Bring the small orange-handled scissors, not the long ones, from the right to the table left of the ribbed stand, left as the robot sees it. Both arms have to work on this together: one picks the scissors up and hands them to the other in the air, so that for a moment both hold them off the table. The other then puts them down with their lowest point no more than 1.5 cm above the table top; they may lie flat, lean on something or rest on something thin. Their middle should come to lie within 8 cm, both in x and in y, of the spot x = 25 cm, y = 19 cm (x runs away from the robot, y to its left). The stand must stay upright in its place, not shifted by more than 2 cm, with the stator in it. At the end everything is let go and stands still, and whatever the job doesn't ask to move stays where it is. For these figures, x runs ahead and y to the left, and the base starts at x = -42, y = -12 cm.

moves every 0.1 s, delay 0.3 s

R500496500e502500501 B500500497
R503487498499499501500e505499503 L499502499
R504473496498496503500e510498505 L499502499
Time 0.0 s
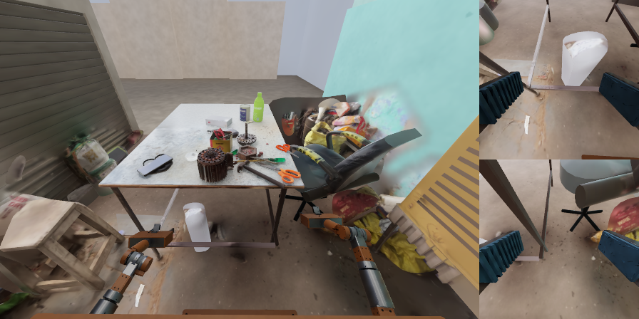C536 R600695387499567575600500501089e606658254 L404707371497567574600502502088e402660237 E500536

R503460493498494504500e515496508
R501450489498492503500e519495509
R498445482499489502500e521494510
R495444477499487501500e521493509
R493448471499486500500e521492509
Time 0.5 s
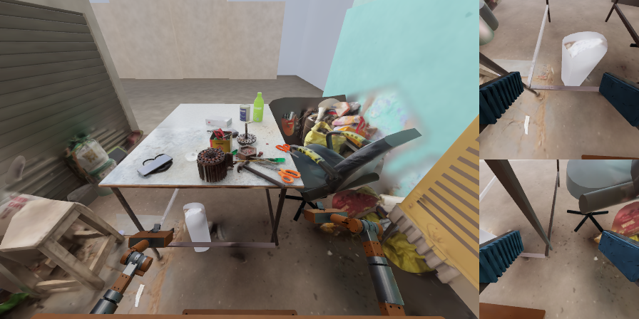C536 R600684385492568573600505507089e610657256 L404707371497567574600502502088e402660237 E500536

R493453469500486499500e519493508
R495463469500487497500e516493507
R496473475499490497500e513494506
R499485484499495498500e508496504
R502495494e502499500
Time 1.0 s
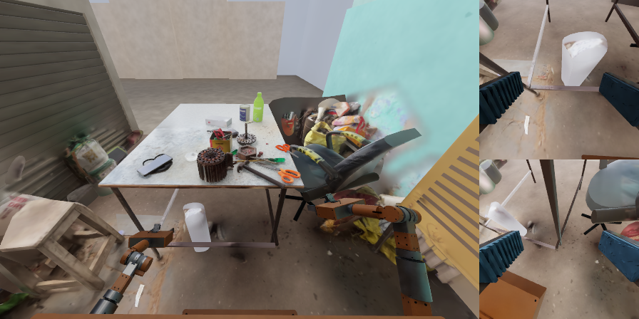C536 R594655369471570565594506535089e621653261 L404707371497567574600502502088e402660237 E500536

R502500499
hold
R502501499
R502501499
hold
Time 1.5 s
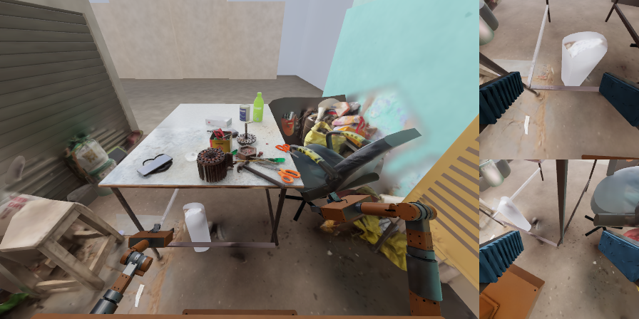C536 R593648364468570563591504542089e624651263 L404707371497567574600502502088e402660237 E500536

hold
R499494503500498499500e499497509
R496479512500492499500e498489532
R492457520500485499500e496476557
R489438521500480499500e495464572
R488429517502478499500e494456572
R490434510504480499500e495457558
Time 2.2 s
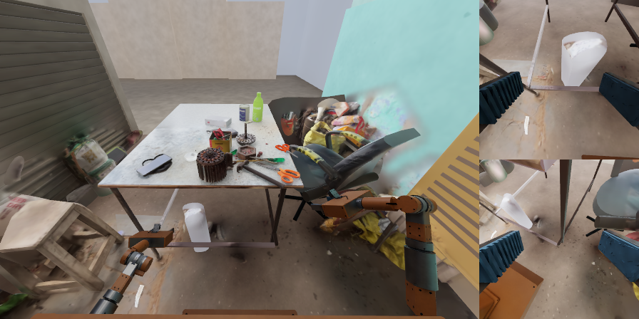C536 R592643366464572559587503549089e624648271 L404707371497567574600502502088e402660237 E500536

R493455504503487499500e497470536
R498481502501496500500e499487514
R500496501
hold
hold
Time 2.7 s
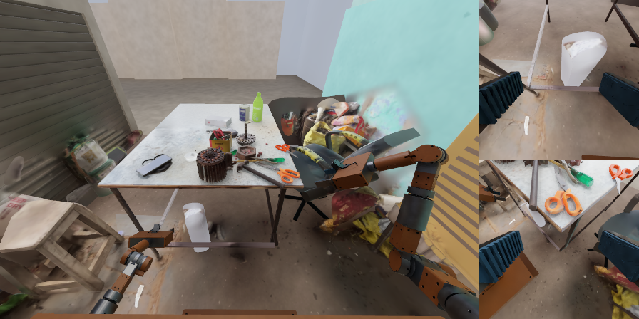C536 R588615372449571548568499574089e622630299 L404707371497567574600502502088e402660237 E500536

hold
L501498500e500500500
L502494501500499497500e501500501
L504489503501498493500e502500502
L505484504502498490500e503500502
L508478505502498488500e504500503
L511472506502498486500e505500505
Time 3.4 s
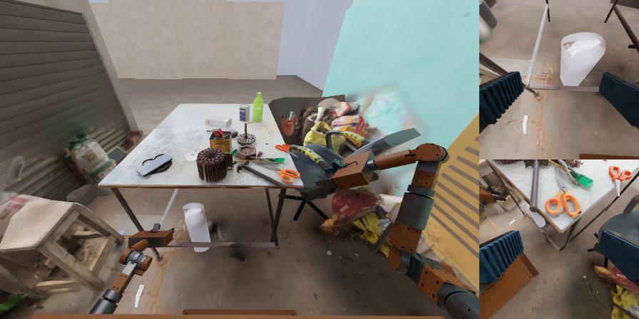C536 R588614372449571547567500574089e622630299 L404706371499567574600499503088e402660237 E500536

L515464507503499483500e506500505
L518458507505500482500e507500505
L520451506506501481500e507500505
L523445503506503480500e507500506
L525437501508504480500e507500506
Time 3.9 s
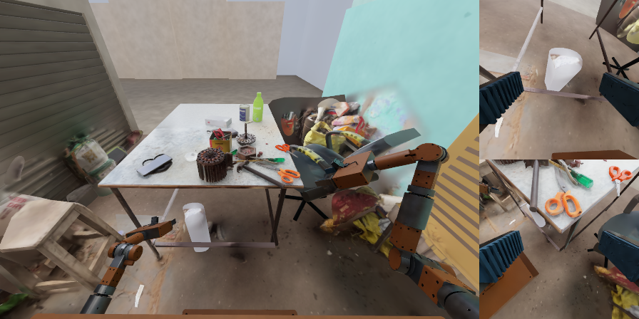C536 R588614372449571547567500574089e622630299 L410691373515562577596472505088e405660239 E500536

L527432497510506481500e508500505
L527428493511508482500e509500506
L527425488512509484500e508500507
L526424482513510486500e508500507
L525426477513511487500e508499507
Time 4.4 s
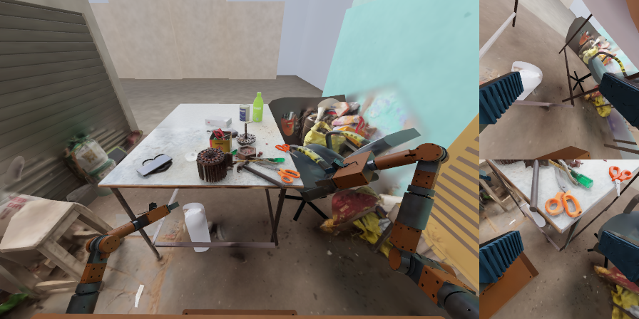C536 R588614372449571547567500574089e622630299 L424659373541541582578439491088e408660242 E500536

L524429473513511489500e507499507
L522434470514511491500e506499506
L519441468513511493500e506499505
L516449468512509495500e506499505
L514458471511508496500e505500503
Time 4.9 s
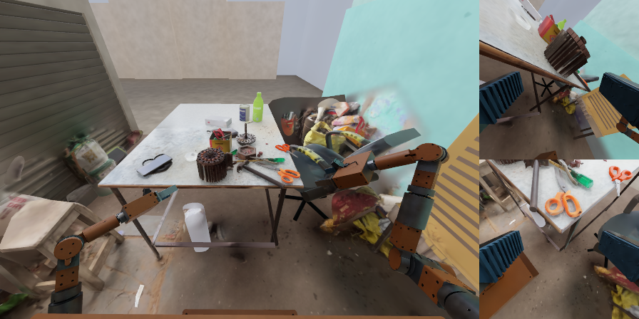C536 R588614372449571547567500574089e622630299 L438623363562512577558427464088e412660245 E500536

L512468475508507497500e504500503
L508477481506504498500e503500502
L504487489504502499500e502500501
L501496496e501500501
hold
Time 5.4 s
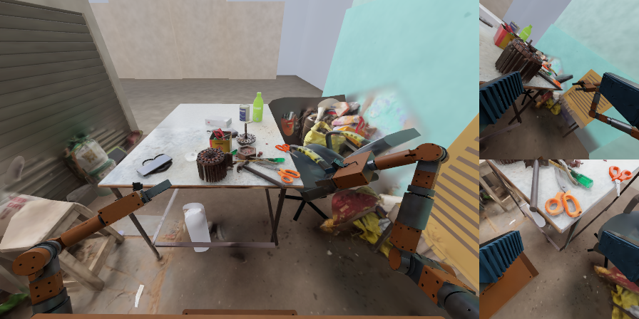C536 R588614372449571547567500574089e622630299 L447597346575489565542432440088e415660247 E500536

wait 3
B505500500
B510500500
B515500500
B518500500
B519500500
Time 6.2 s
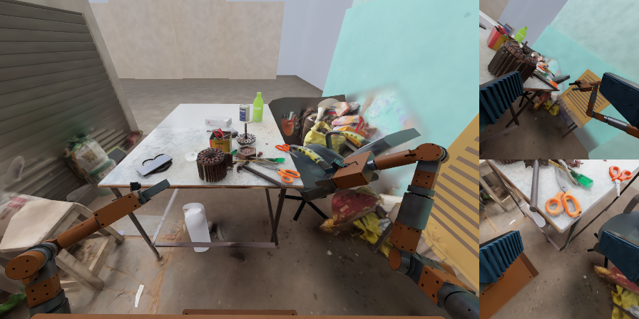C536 R588614372449571547567500574089e622630300 L448595344576487563541434437088e416660247 E500536

B519500500
B519500500
B519500500
B519500500
B519500500
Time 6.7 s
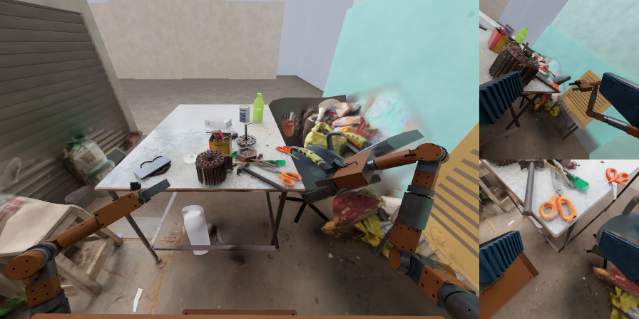C535 R582610375448571547567500574089e617625303 L443590345576487564541434438088e411655248 E500536

B518500500
B518500500
B518500500
B519500500
B519500500
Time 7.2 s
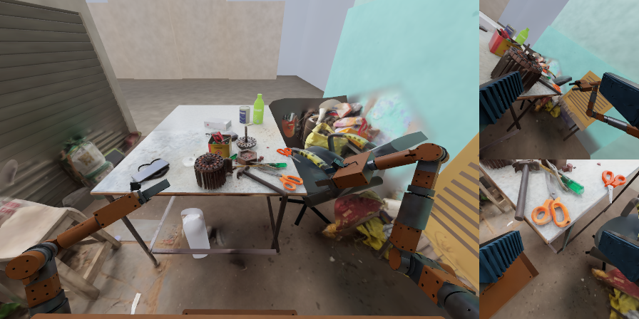C536 R579610373449571548568500573089e613625301 L439590346577487563540434437088e406655250 E500536

B519500500
B519500500
B519500500
B519500500
B519500500
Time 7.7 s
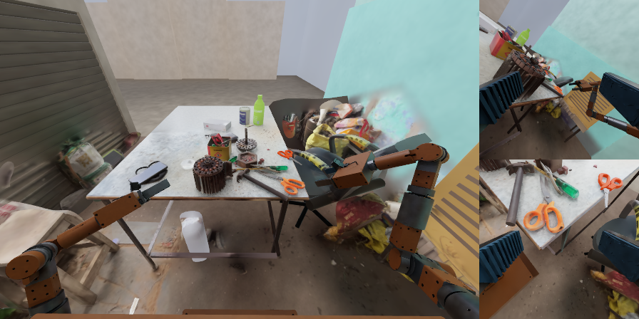C536 R581612378449571547567500574089e616627306 L441592350576487564541434437088e409657253 E500536

B519500500
B519500500
B519500500
B519500500
B519500500
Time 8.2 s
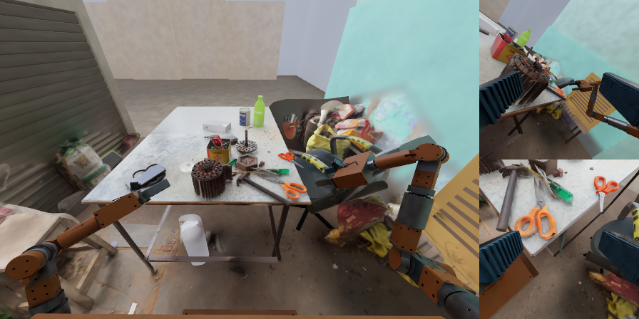C536 R582613373449571548568500574089e616629300 L442594345576487563541434437088e410659248 E500536

B519500500
B519500500
B519500500
B519500500
B519500500
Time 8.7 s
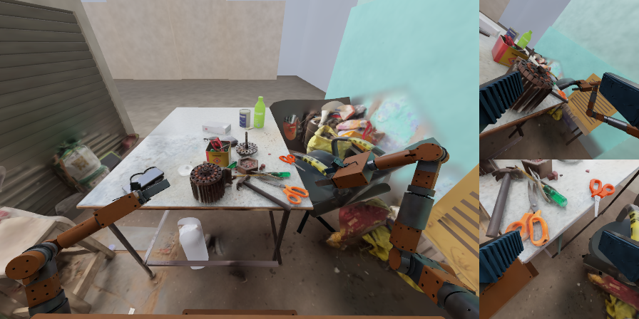C535 R583611374448571547567500574089e617626302 L443591346576487564541434438088e411656249 E500536

B518500500
B518500500
B518500500
B519500500
B519500500
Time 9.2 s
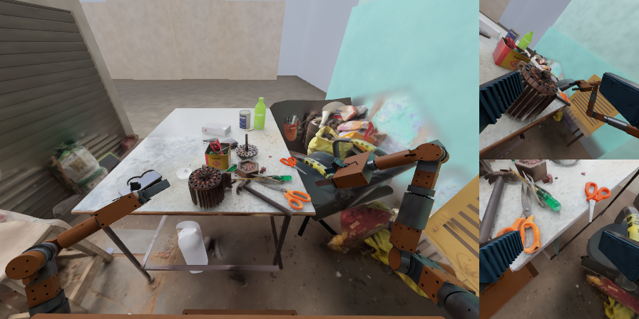C535 R583610376449571548568500573089e617625303 L442590348576487563541434437088e410655252 E500536

B519500500
B519500500
B519500500
B519500500
B519500500
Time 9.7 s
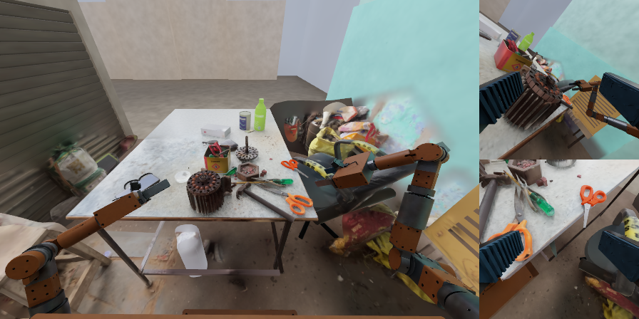C536 R581612372449571547567500574089e616627300 L441592344576487564541434437088e409657247 E500536

B519500500
B519500500
B519500500
B519500500
B519500500
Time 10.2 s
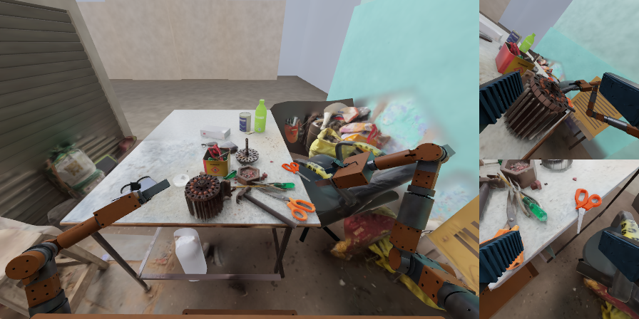C536 R587613371449571548569500573089e620628299 L447593346577487562540434437088e413658249 E500536

B519500500
B519500500
B519500500
B519500500
B514500500
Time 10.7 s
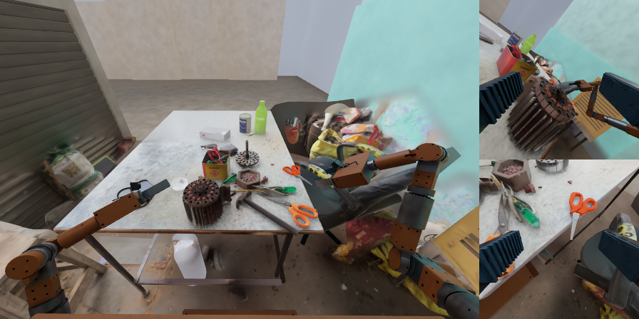C535 R581611372450571549569500572089e613626299 L440591348578487561539434436088e405656252 E500536

B509500500
hold
hold
hold
hold
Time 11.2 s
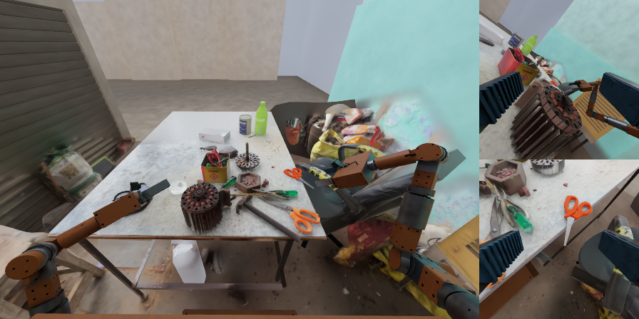C536 R584612372449571548568500573089e618626300 L444592345576487563540434437088e411657248 E500536

R499501505e498498503
R496503518498500499500e491493510
R491507533496499498500e483485520
R484509544494498496500e476478527
R479513546493497494500e471472531
R475514543493496492500e469469530
R474516536492495490500e470468527
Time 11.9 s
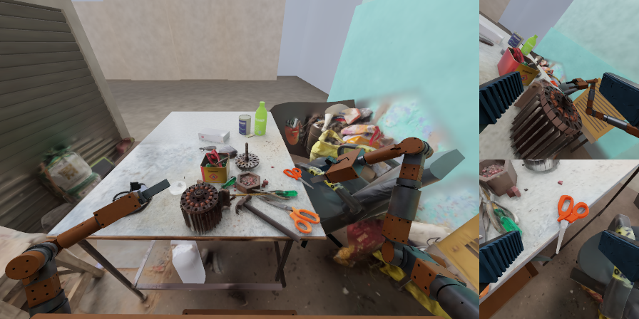C536 R582615382451575544568502573089e613623305 L444592345576487563540434437088e411657248 E500536

R477514527493494489500e473469523
R482510518495494490500e479475517
R488505510497496494500e487484510
R495501504e495494504
hold
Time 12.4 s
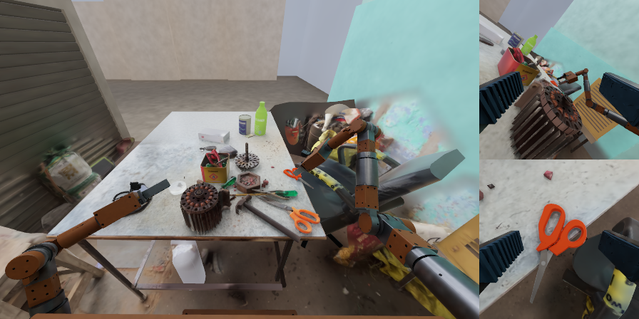C536 R570623403461587530563501578089e597609321 L441592347576487563541434437088e409657250 E500536

hold
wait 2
R500503500
R500506501
R501506501
R501505501500499500500
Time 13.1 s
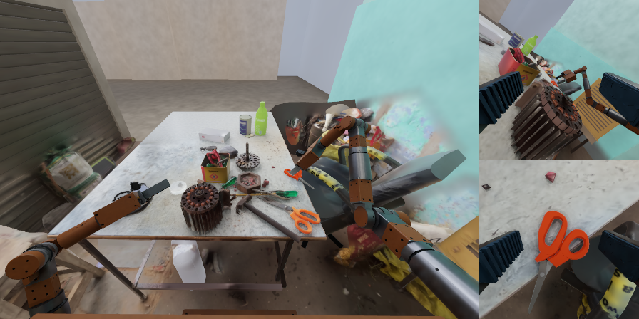C536 R566624406464590527560500580089e594605323 L441592347576487563541434437088e409657250 E500536

R501505501
R501505501
R500505501
R500504500
R500504500
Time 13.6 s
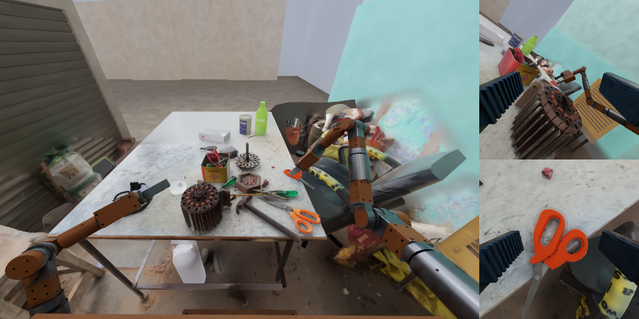C536 R567626406464589527559499580089e594605323 L441592347576487563541434437088e409657250 E500536

R500505500
R500505500
R500505500e494503499
R500505499e493503499
R498505499
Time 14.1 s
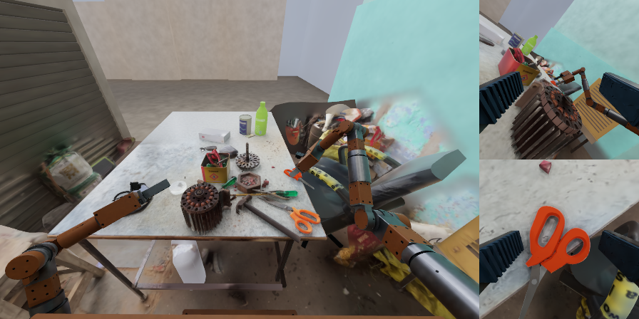C536 R567629407464589527559499580089e594606322 L441592347576487563541434437088e409657250 E500536

R499503500
hold
hold
hold
hold
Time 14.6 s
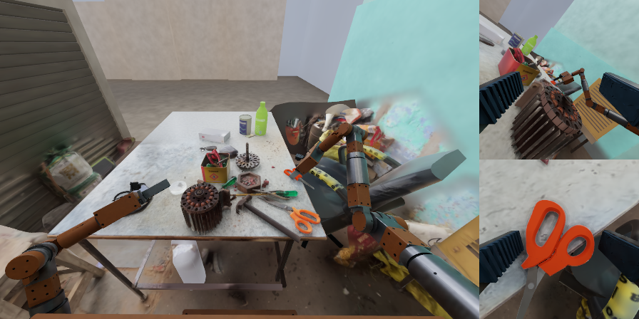C536 R567631407465590527559500580089e592607322 L441592347576487563541434437088e409657250 E500536

R500500500500499500495
R500501500500499500495
R500500500500500500490
R500500500500500500490
R500501500500500500490
R500500500500500500490
R500500500500500500490
R500500500500500500495
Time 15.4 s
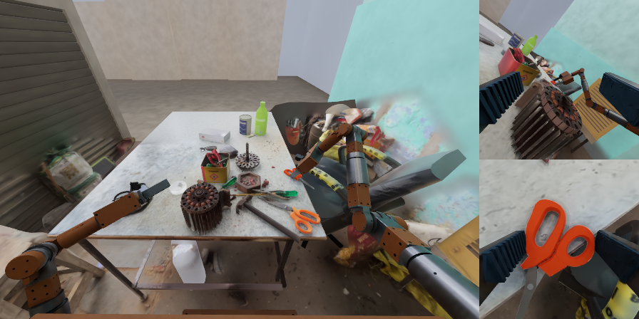C536 R567631407465590526559499581077e592607322 L441592347576487563541434437088e409657250 E500536

R500500500500500500495
R499494499500500500495
R498489499500500500505
R497487499
R496485499
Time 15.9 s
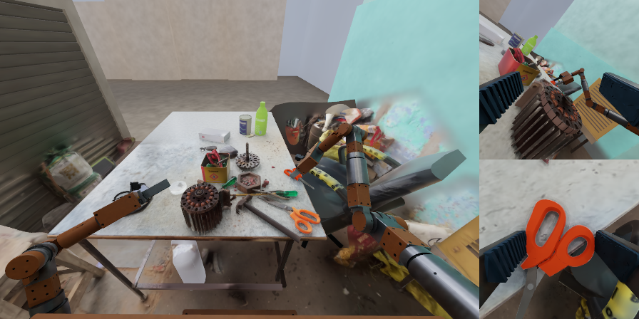C536 R567631407465590526559499581075e592607322 L441592347576487563541434437088e409657250 E500536

R496486499
R497486499
R497486499
R497488500
R499494500
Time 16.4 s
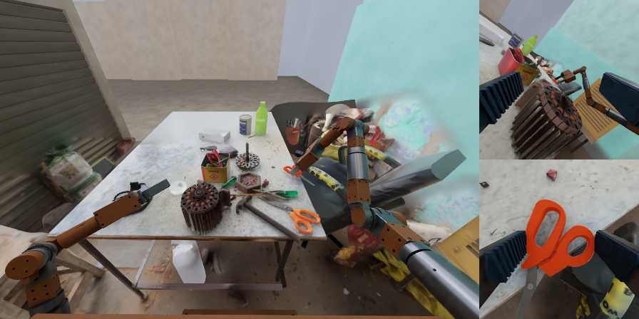C536 R565625405464590526559500581075e592604323 L441592347576487563541434437088e409657250 E500536

hold
hold
hold
R489495503501500504500e496500500
R459481509504500514500e483499500
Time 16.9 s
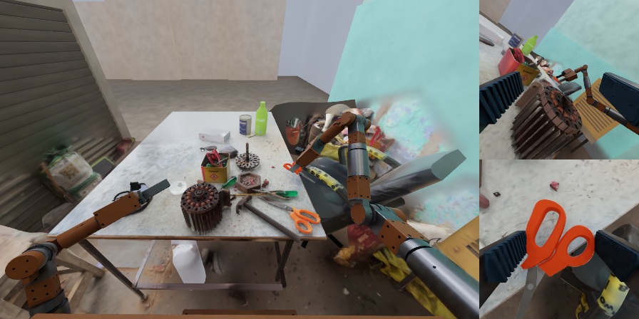C536 R565621405464590526559500581075e591602324 L441592347576487563541434437088e409657250 E500536

R422460514507501527500e467499499
R395437514506502539500e453497497
R386415509503503549500e444495494
R392398502498503556500e439494489
R411390497492503559500e438493484
R436395495485502559500e440492481
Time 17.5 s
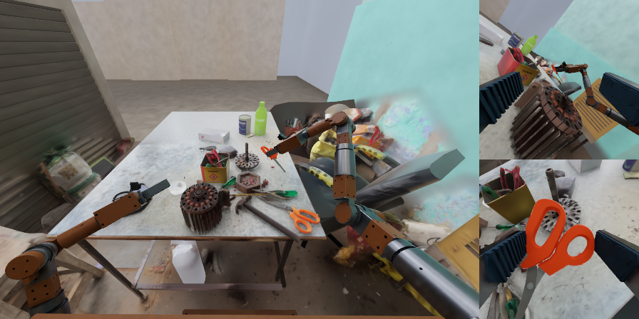C536 R529599412429561535557521580075e576601323 L441592347576487563541434437088e409657250 E500536

R462411497481500555500e446491479
R481433500481498547500e455491480
R492457502484497535500e467493483
R497478502490498520500e481496490
R498493500496499507500e492499495
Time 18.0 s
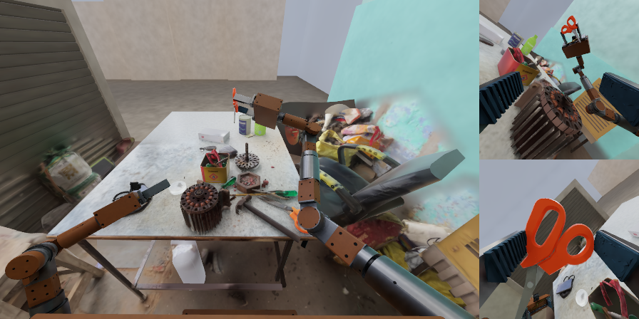C536 R495544412411475538507575565075e547597316 L441592347576487563541434437088e409657250 E500536

hold
hold
hold
hold
L501500503499501499500e500499505
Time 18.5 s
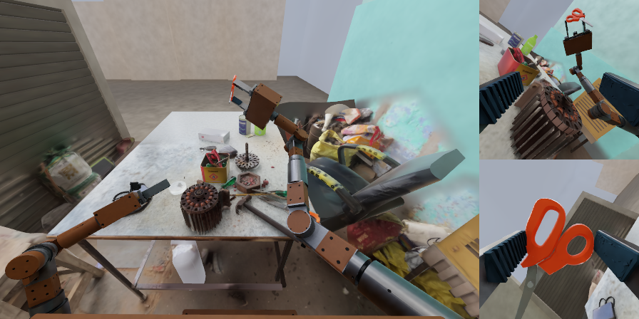C536 R493536413418458540485582555075e538595312 L441592347576487563541434437088e409656252 E500536

L502498512498501498500e503498516
L504495525496502497500e507495530
L507490535493504495500e509490545
L511484543491505493500e512484556
L516478548490507493500e515477563
L522470550490509494500e516468569
L528461549489509494500e518460571
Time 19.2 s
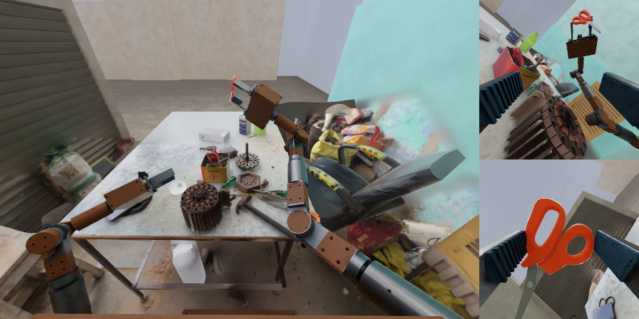C536 R493536413418458540485582555075e538595312 L443589359578488561534426442088e412653266 E500536

L534455546488510495500e519452569
L539449540487512497500e519443566
L541445532487512500500e518437561
L542443523489511502500e518435552
L541444514489510503500e517435542
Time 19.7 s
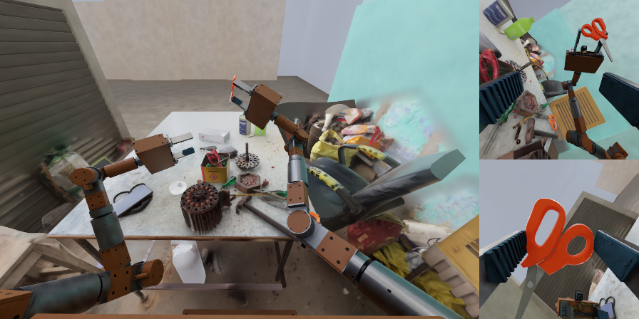C536 R493536413418458540485582555075e538595312 L458573384587493549517411457088e421633299 E500536

L539448507490509504500e515438533
L534454502492507505500e513444525
L527463498493505505500e511453517
L520473497495504504500e508465511
L512484498497502502500e505479506
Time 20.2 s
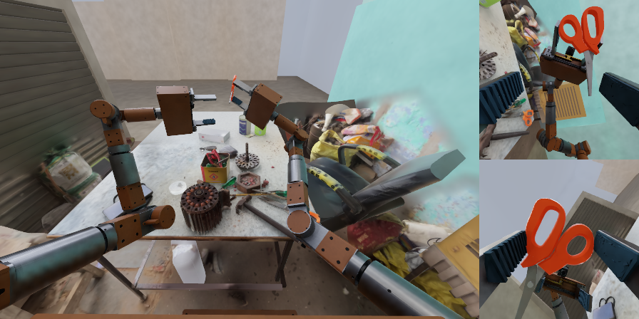C536 R493536413418458540485582555075e538595312 L479547394594507533516404475088e430602323 E500536

L504494499e502492502
hold
hold
hold
hold
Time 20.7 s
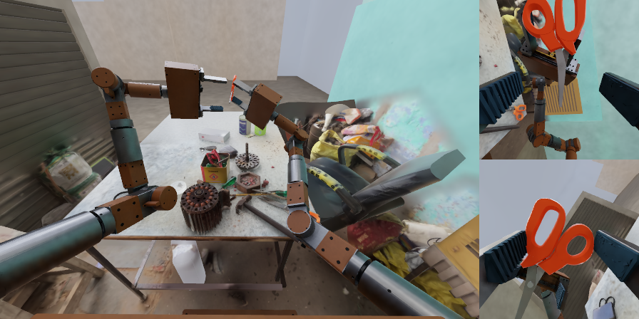C536 R493536413418458540485582555075e538595312 L486536393595513528519404480088e433588328 E500536

L504500501500501500495
L507501502501501500495
L508501501501500501490
L507501501500500500490
L506501501500500500490e492504501
L505501502500500500490e490505502
L504503502500500501490
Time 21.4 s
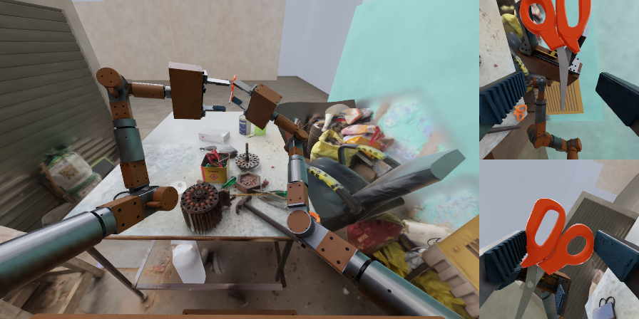C536 R493536413418458540485582555075e538595312 L489537393595514527520404480078e434588328 E500536

L504501501500500500490
L504501501500500500490
L505501501501500500490
L505501501501500500490
L504501501500500500490e493502501
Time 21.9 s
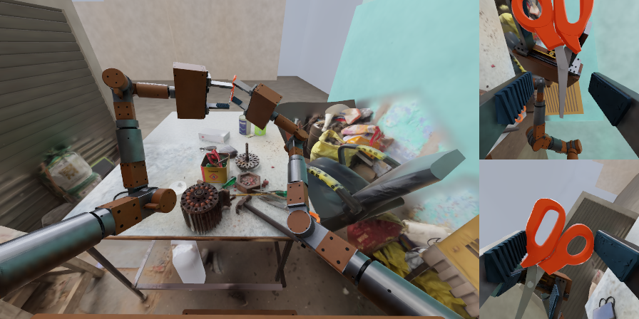C536 R493536413418458540485582555075e538595312 L491537394595514527520404480061e432589328 E500536

L504500501500500500490e491502502
L503502502500500501490
L504501501500500500490
L505500501500500500490
L504500501500500500491
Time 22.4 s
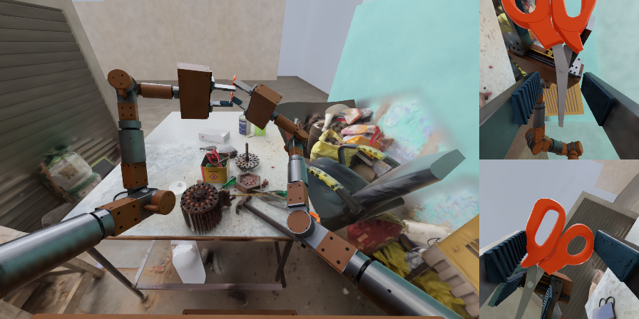C536 R493536413418458540485582555075e538595312 L494538394595514527520404479044e431590328 E500536

L502501500500500500490
L500501500501500500490
L500500500501500500490e495501501
L500500500500500500490
L499500500500500500490
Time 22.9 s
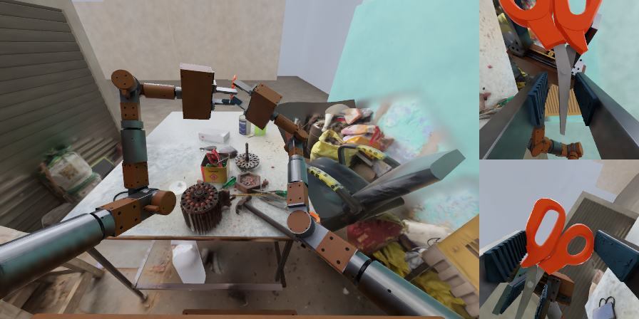C536 R493536413418458540485582555075e538595312 L495538395595514527520404479027e432590328 E500536

L500499500500500500491
L500500500500500500492
L500500500500500500495
L500500500500500500495
L500500500500500500505
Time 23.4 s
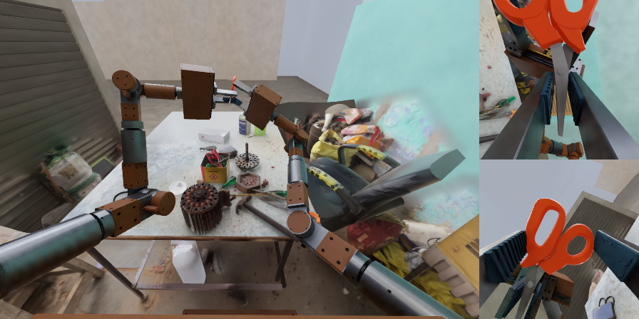C536 R493537413418458540485582555075e538595311 L496538395595514527520404479015e431590328 E500536

hold
hold
hold
R500500500500500500514
R501500500500500500513
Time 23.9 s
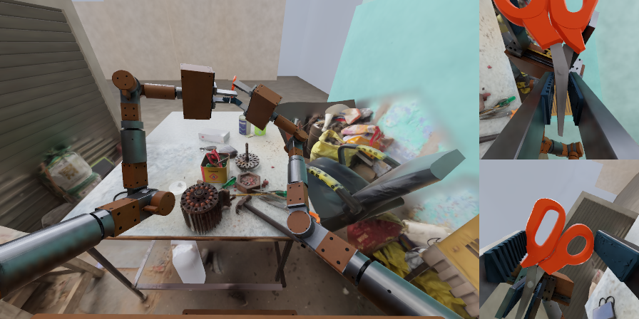C536 R493537413418458540485582555075e538595311 L496538395595514527520404479015e431590328 E500536

R500500500500500500507
hold
hold
hold
hold
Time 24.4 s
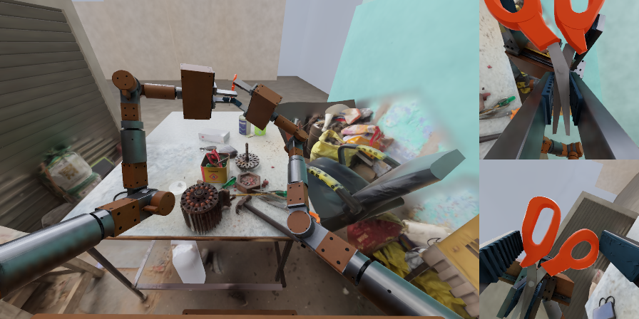C536 R493537413418458540485582555088e539596312 L496538395595514527520404479014e431590328 E500536

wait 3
R513502500e505503502
R536508499e514509505
R542509500e517510506
R523506501e509505503
R506502501
hold
hold
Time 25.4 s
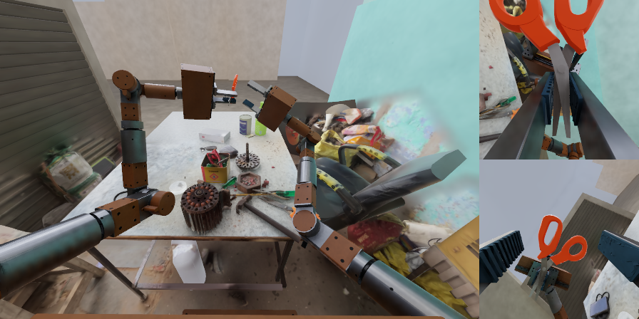C536 R506538413419457540485582555088e543598313 L496538395595514527520404479014e430590328 E500536

hold
L495505499501500502500e494502501
L480521496505499509500e479509502
L462542491510499518500e459518501
L446563485512499527500e441525498
L434581476512500534500e427528492
L425595464511504540500e418528484
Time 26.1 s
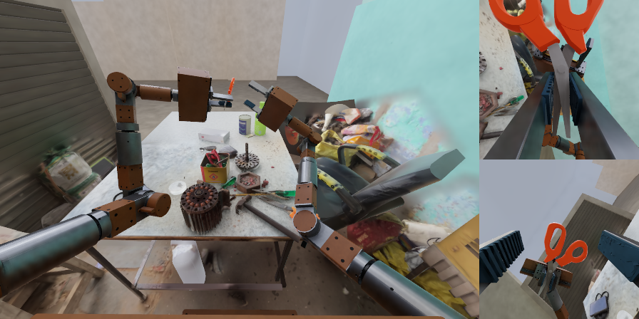C536 R507538412419457540484582555088e544598313 L492542394594518528525406476014e427592328 E500536

L418603452509508544500e414524476
L413602442505511545500e414519469
L411594434500513543500e420511464
L414579432497514539500e429505463
L424561436496513533500e442500466
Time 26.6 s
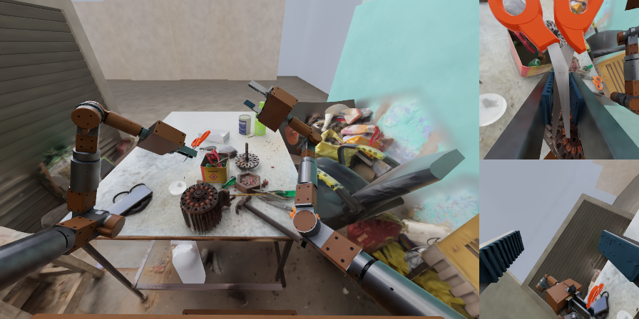C536 R506538412419457540484582555088e544598313 L457585378568566532572448455014e389605323 E500536

L442541449495511524500e458497473
L465523469496507514500e476497484
L486509488498502505500e491499494
L497501498
hold
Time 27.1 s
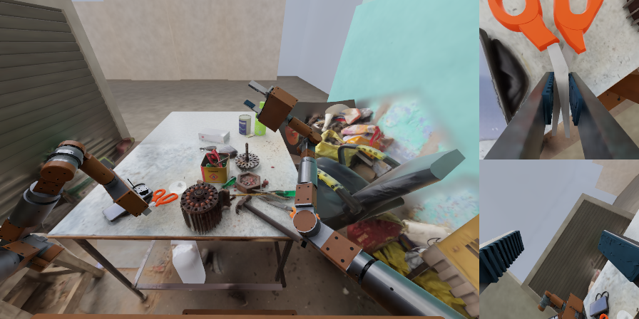C536 R506538412419457540484582555088e543598313 L414624343516597517576498435014e355607306 E500536

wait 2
L500503500
L500505500
L500506499
L500505500
L500505500
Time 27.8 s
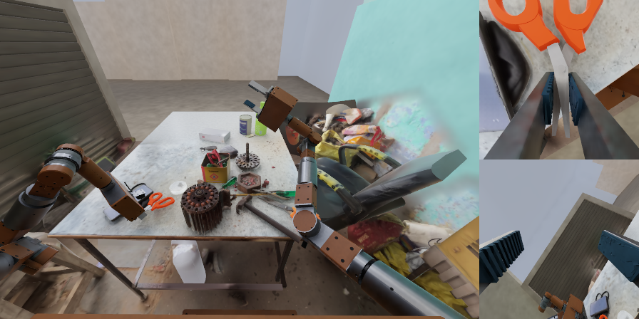C536 R506538412419457540484582555088e544598313 L412625342514598516576500435014e353607304 E500536

L500505500500501501500
L500505499
L500504499
L500505500
L501505500
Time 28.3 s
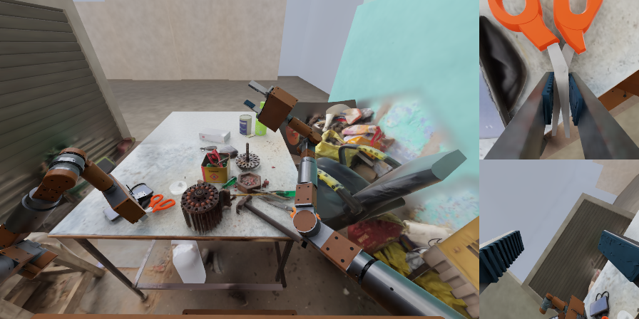C536 R506538412419457540484582555088e544598313 L412628342513598516575500434014e353609303 E500536

L500505500
L500504500
L500504500
L500503500501500500524
L500501499501500500524
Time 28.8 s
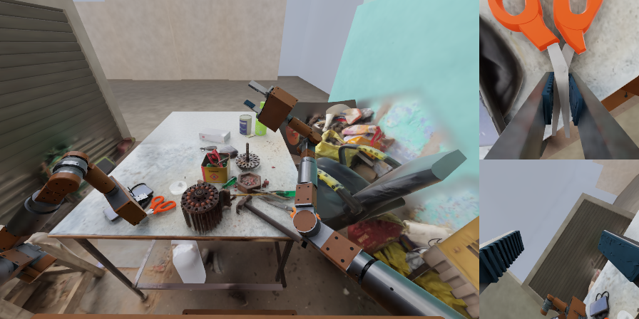C536 R506538412419457540484582555088e544598313 L412630342513598516575500434014e353610302 E500536

L500500499500500500516
hold
hold
hold
hold
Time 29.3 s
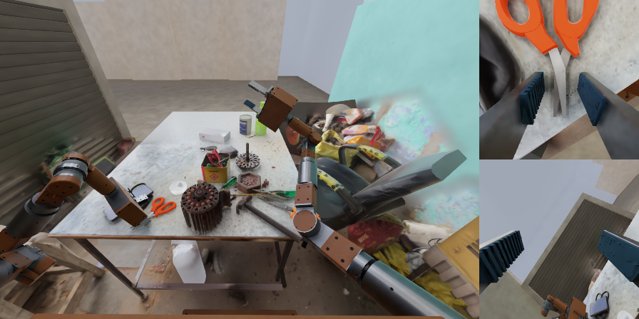C536 R506538412419457540484582555088e544598313 L412631342513598517575501434038e352610302 E500536

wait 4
L501489501e501493507
L501465501e502475520
L500447502e503461528
L499454502e502467522
L500478501e501484510
L500495501
hold
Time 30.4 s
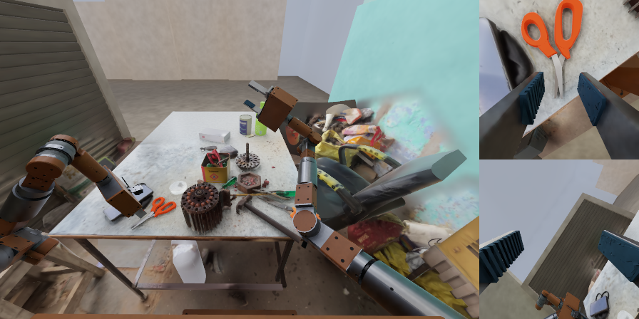C536 R506538412419457540484582555088e544598313 L412617341514598516575501434038e353602308 E500536

hold
hold
hold
hold
hold
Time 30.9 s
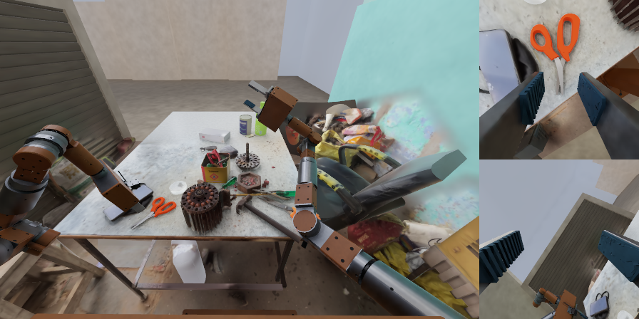C536 R506538412419457540484582555088e544598313 L412613342514598517575501434038e353598310 E500536

hold
hold
hold
hold
hold
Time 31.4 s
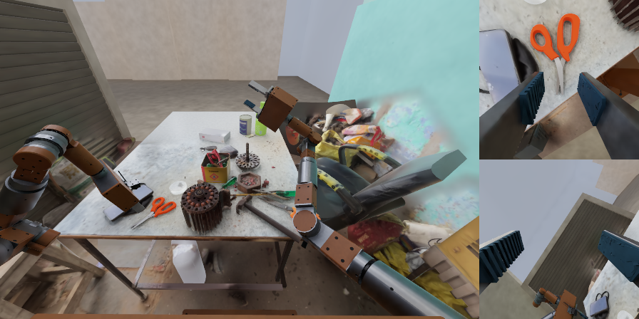C536 R506538412419457540484582555088e544598313 L412613342514598517575501434038e353598310 E500536

hold
hold
hold
hold
hold
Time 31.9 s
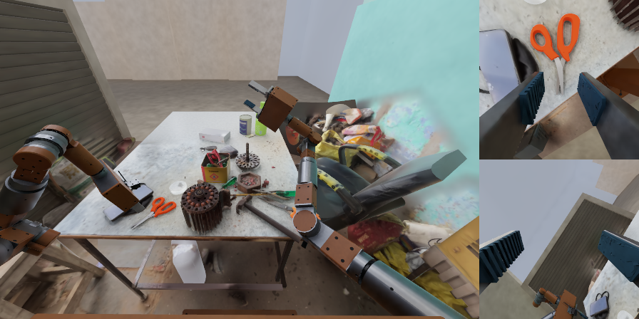C536 R506538412419457540484582555088e544598313 L412613342514598517575501434038e353598310 E500536

done
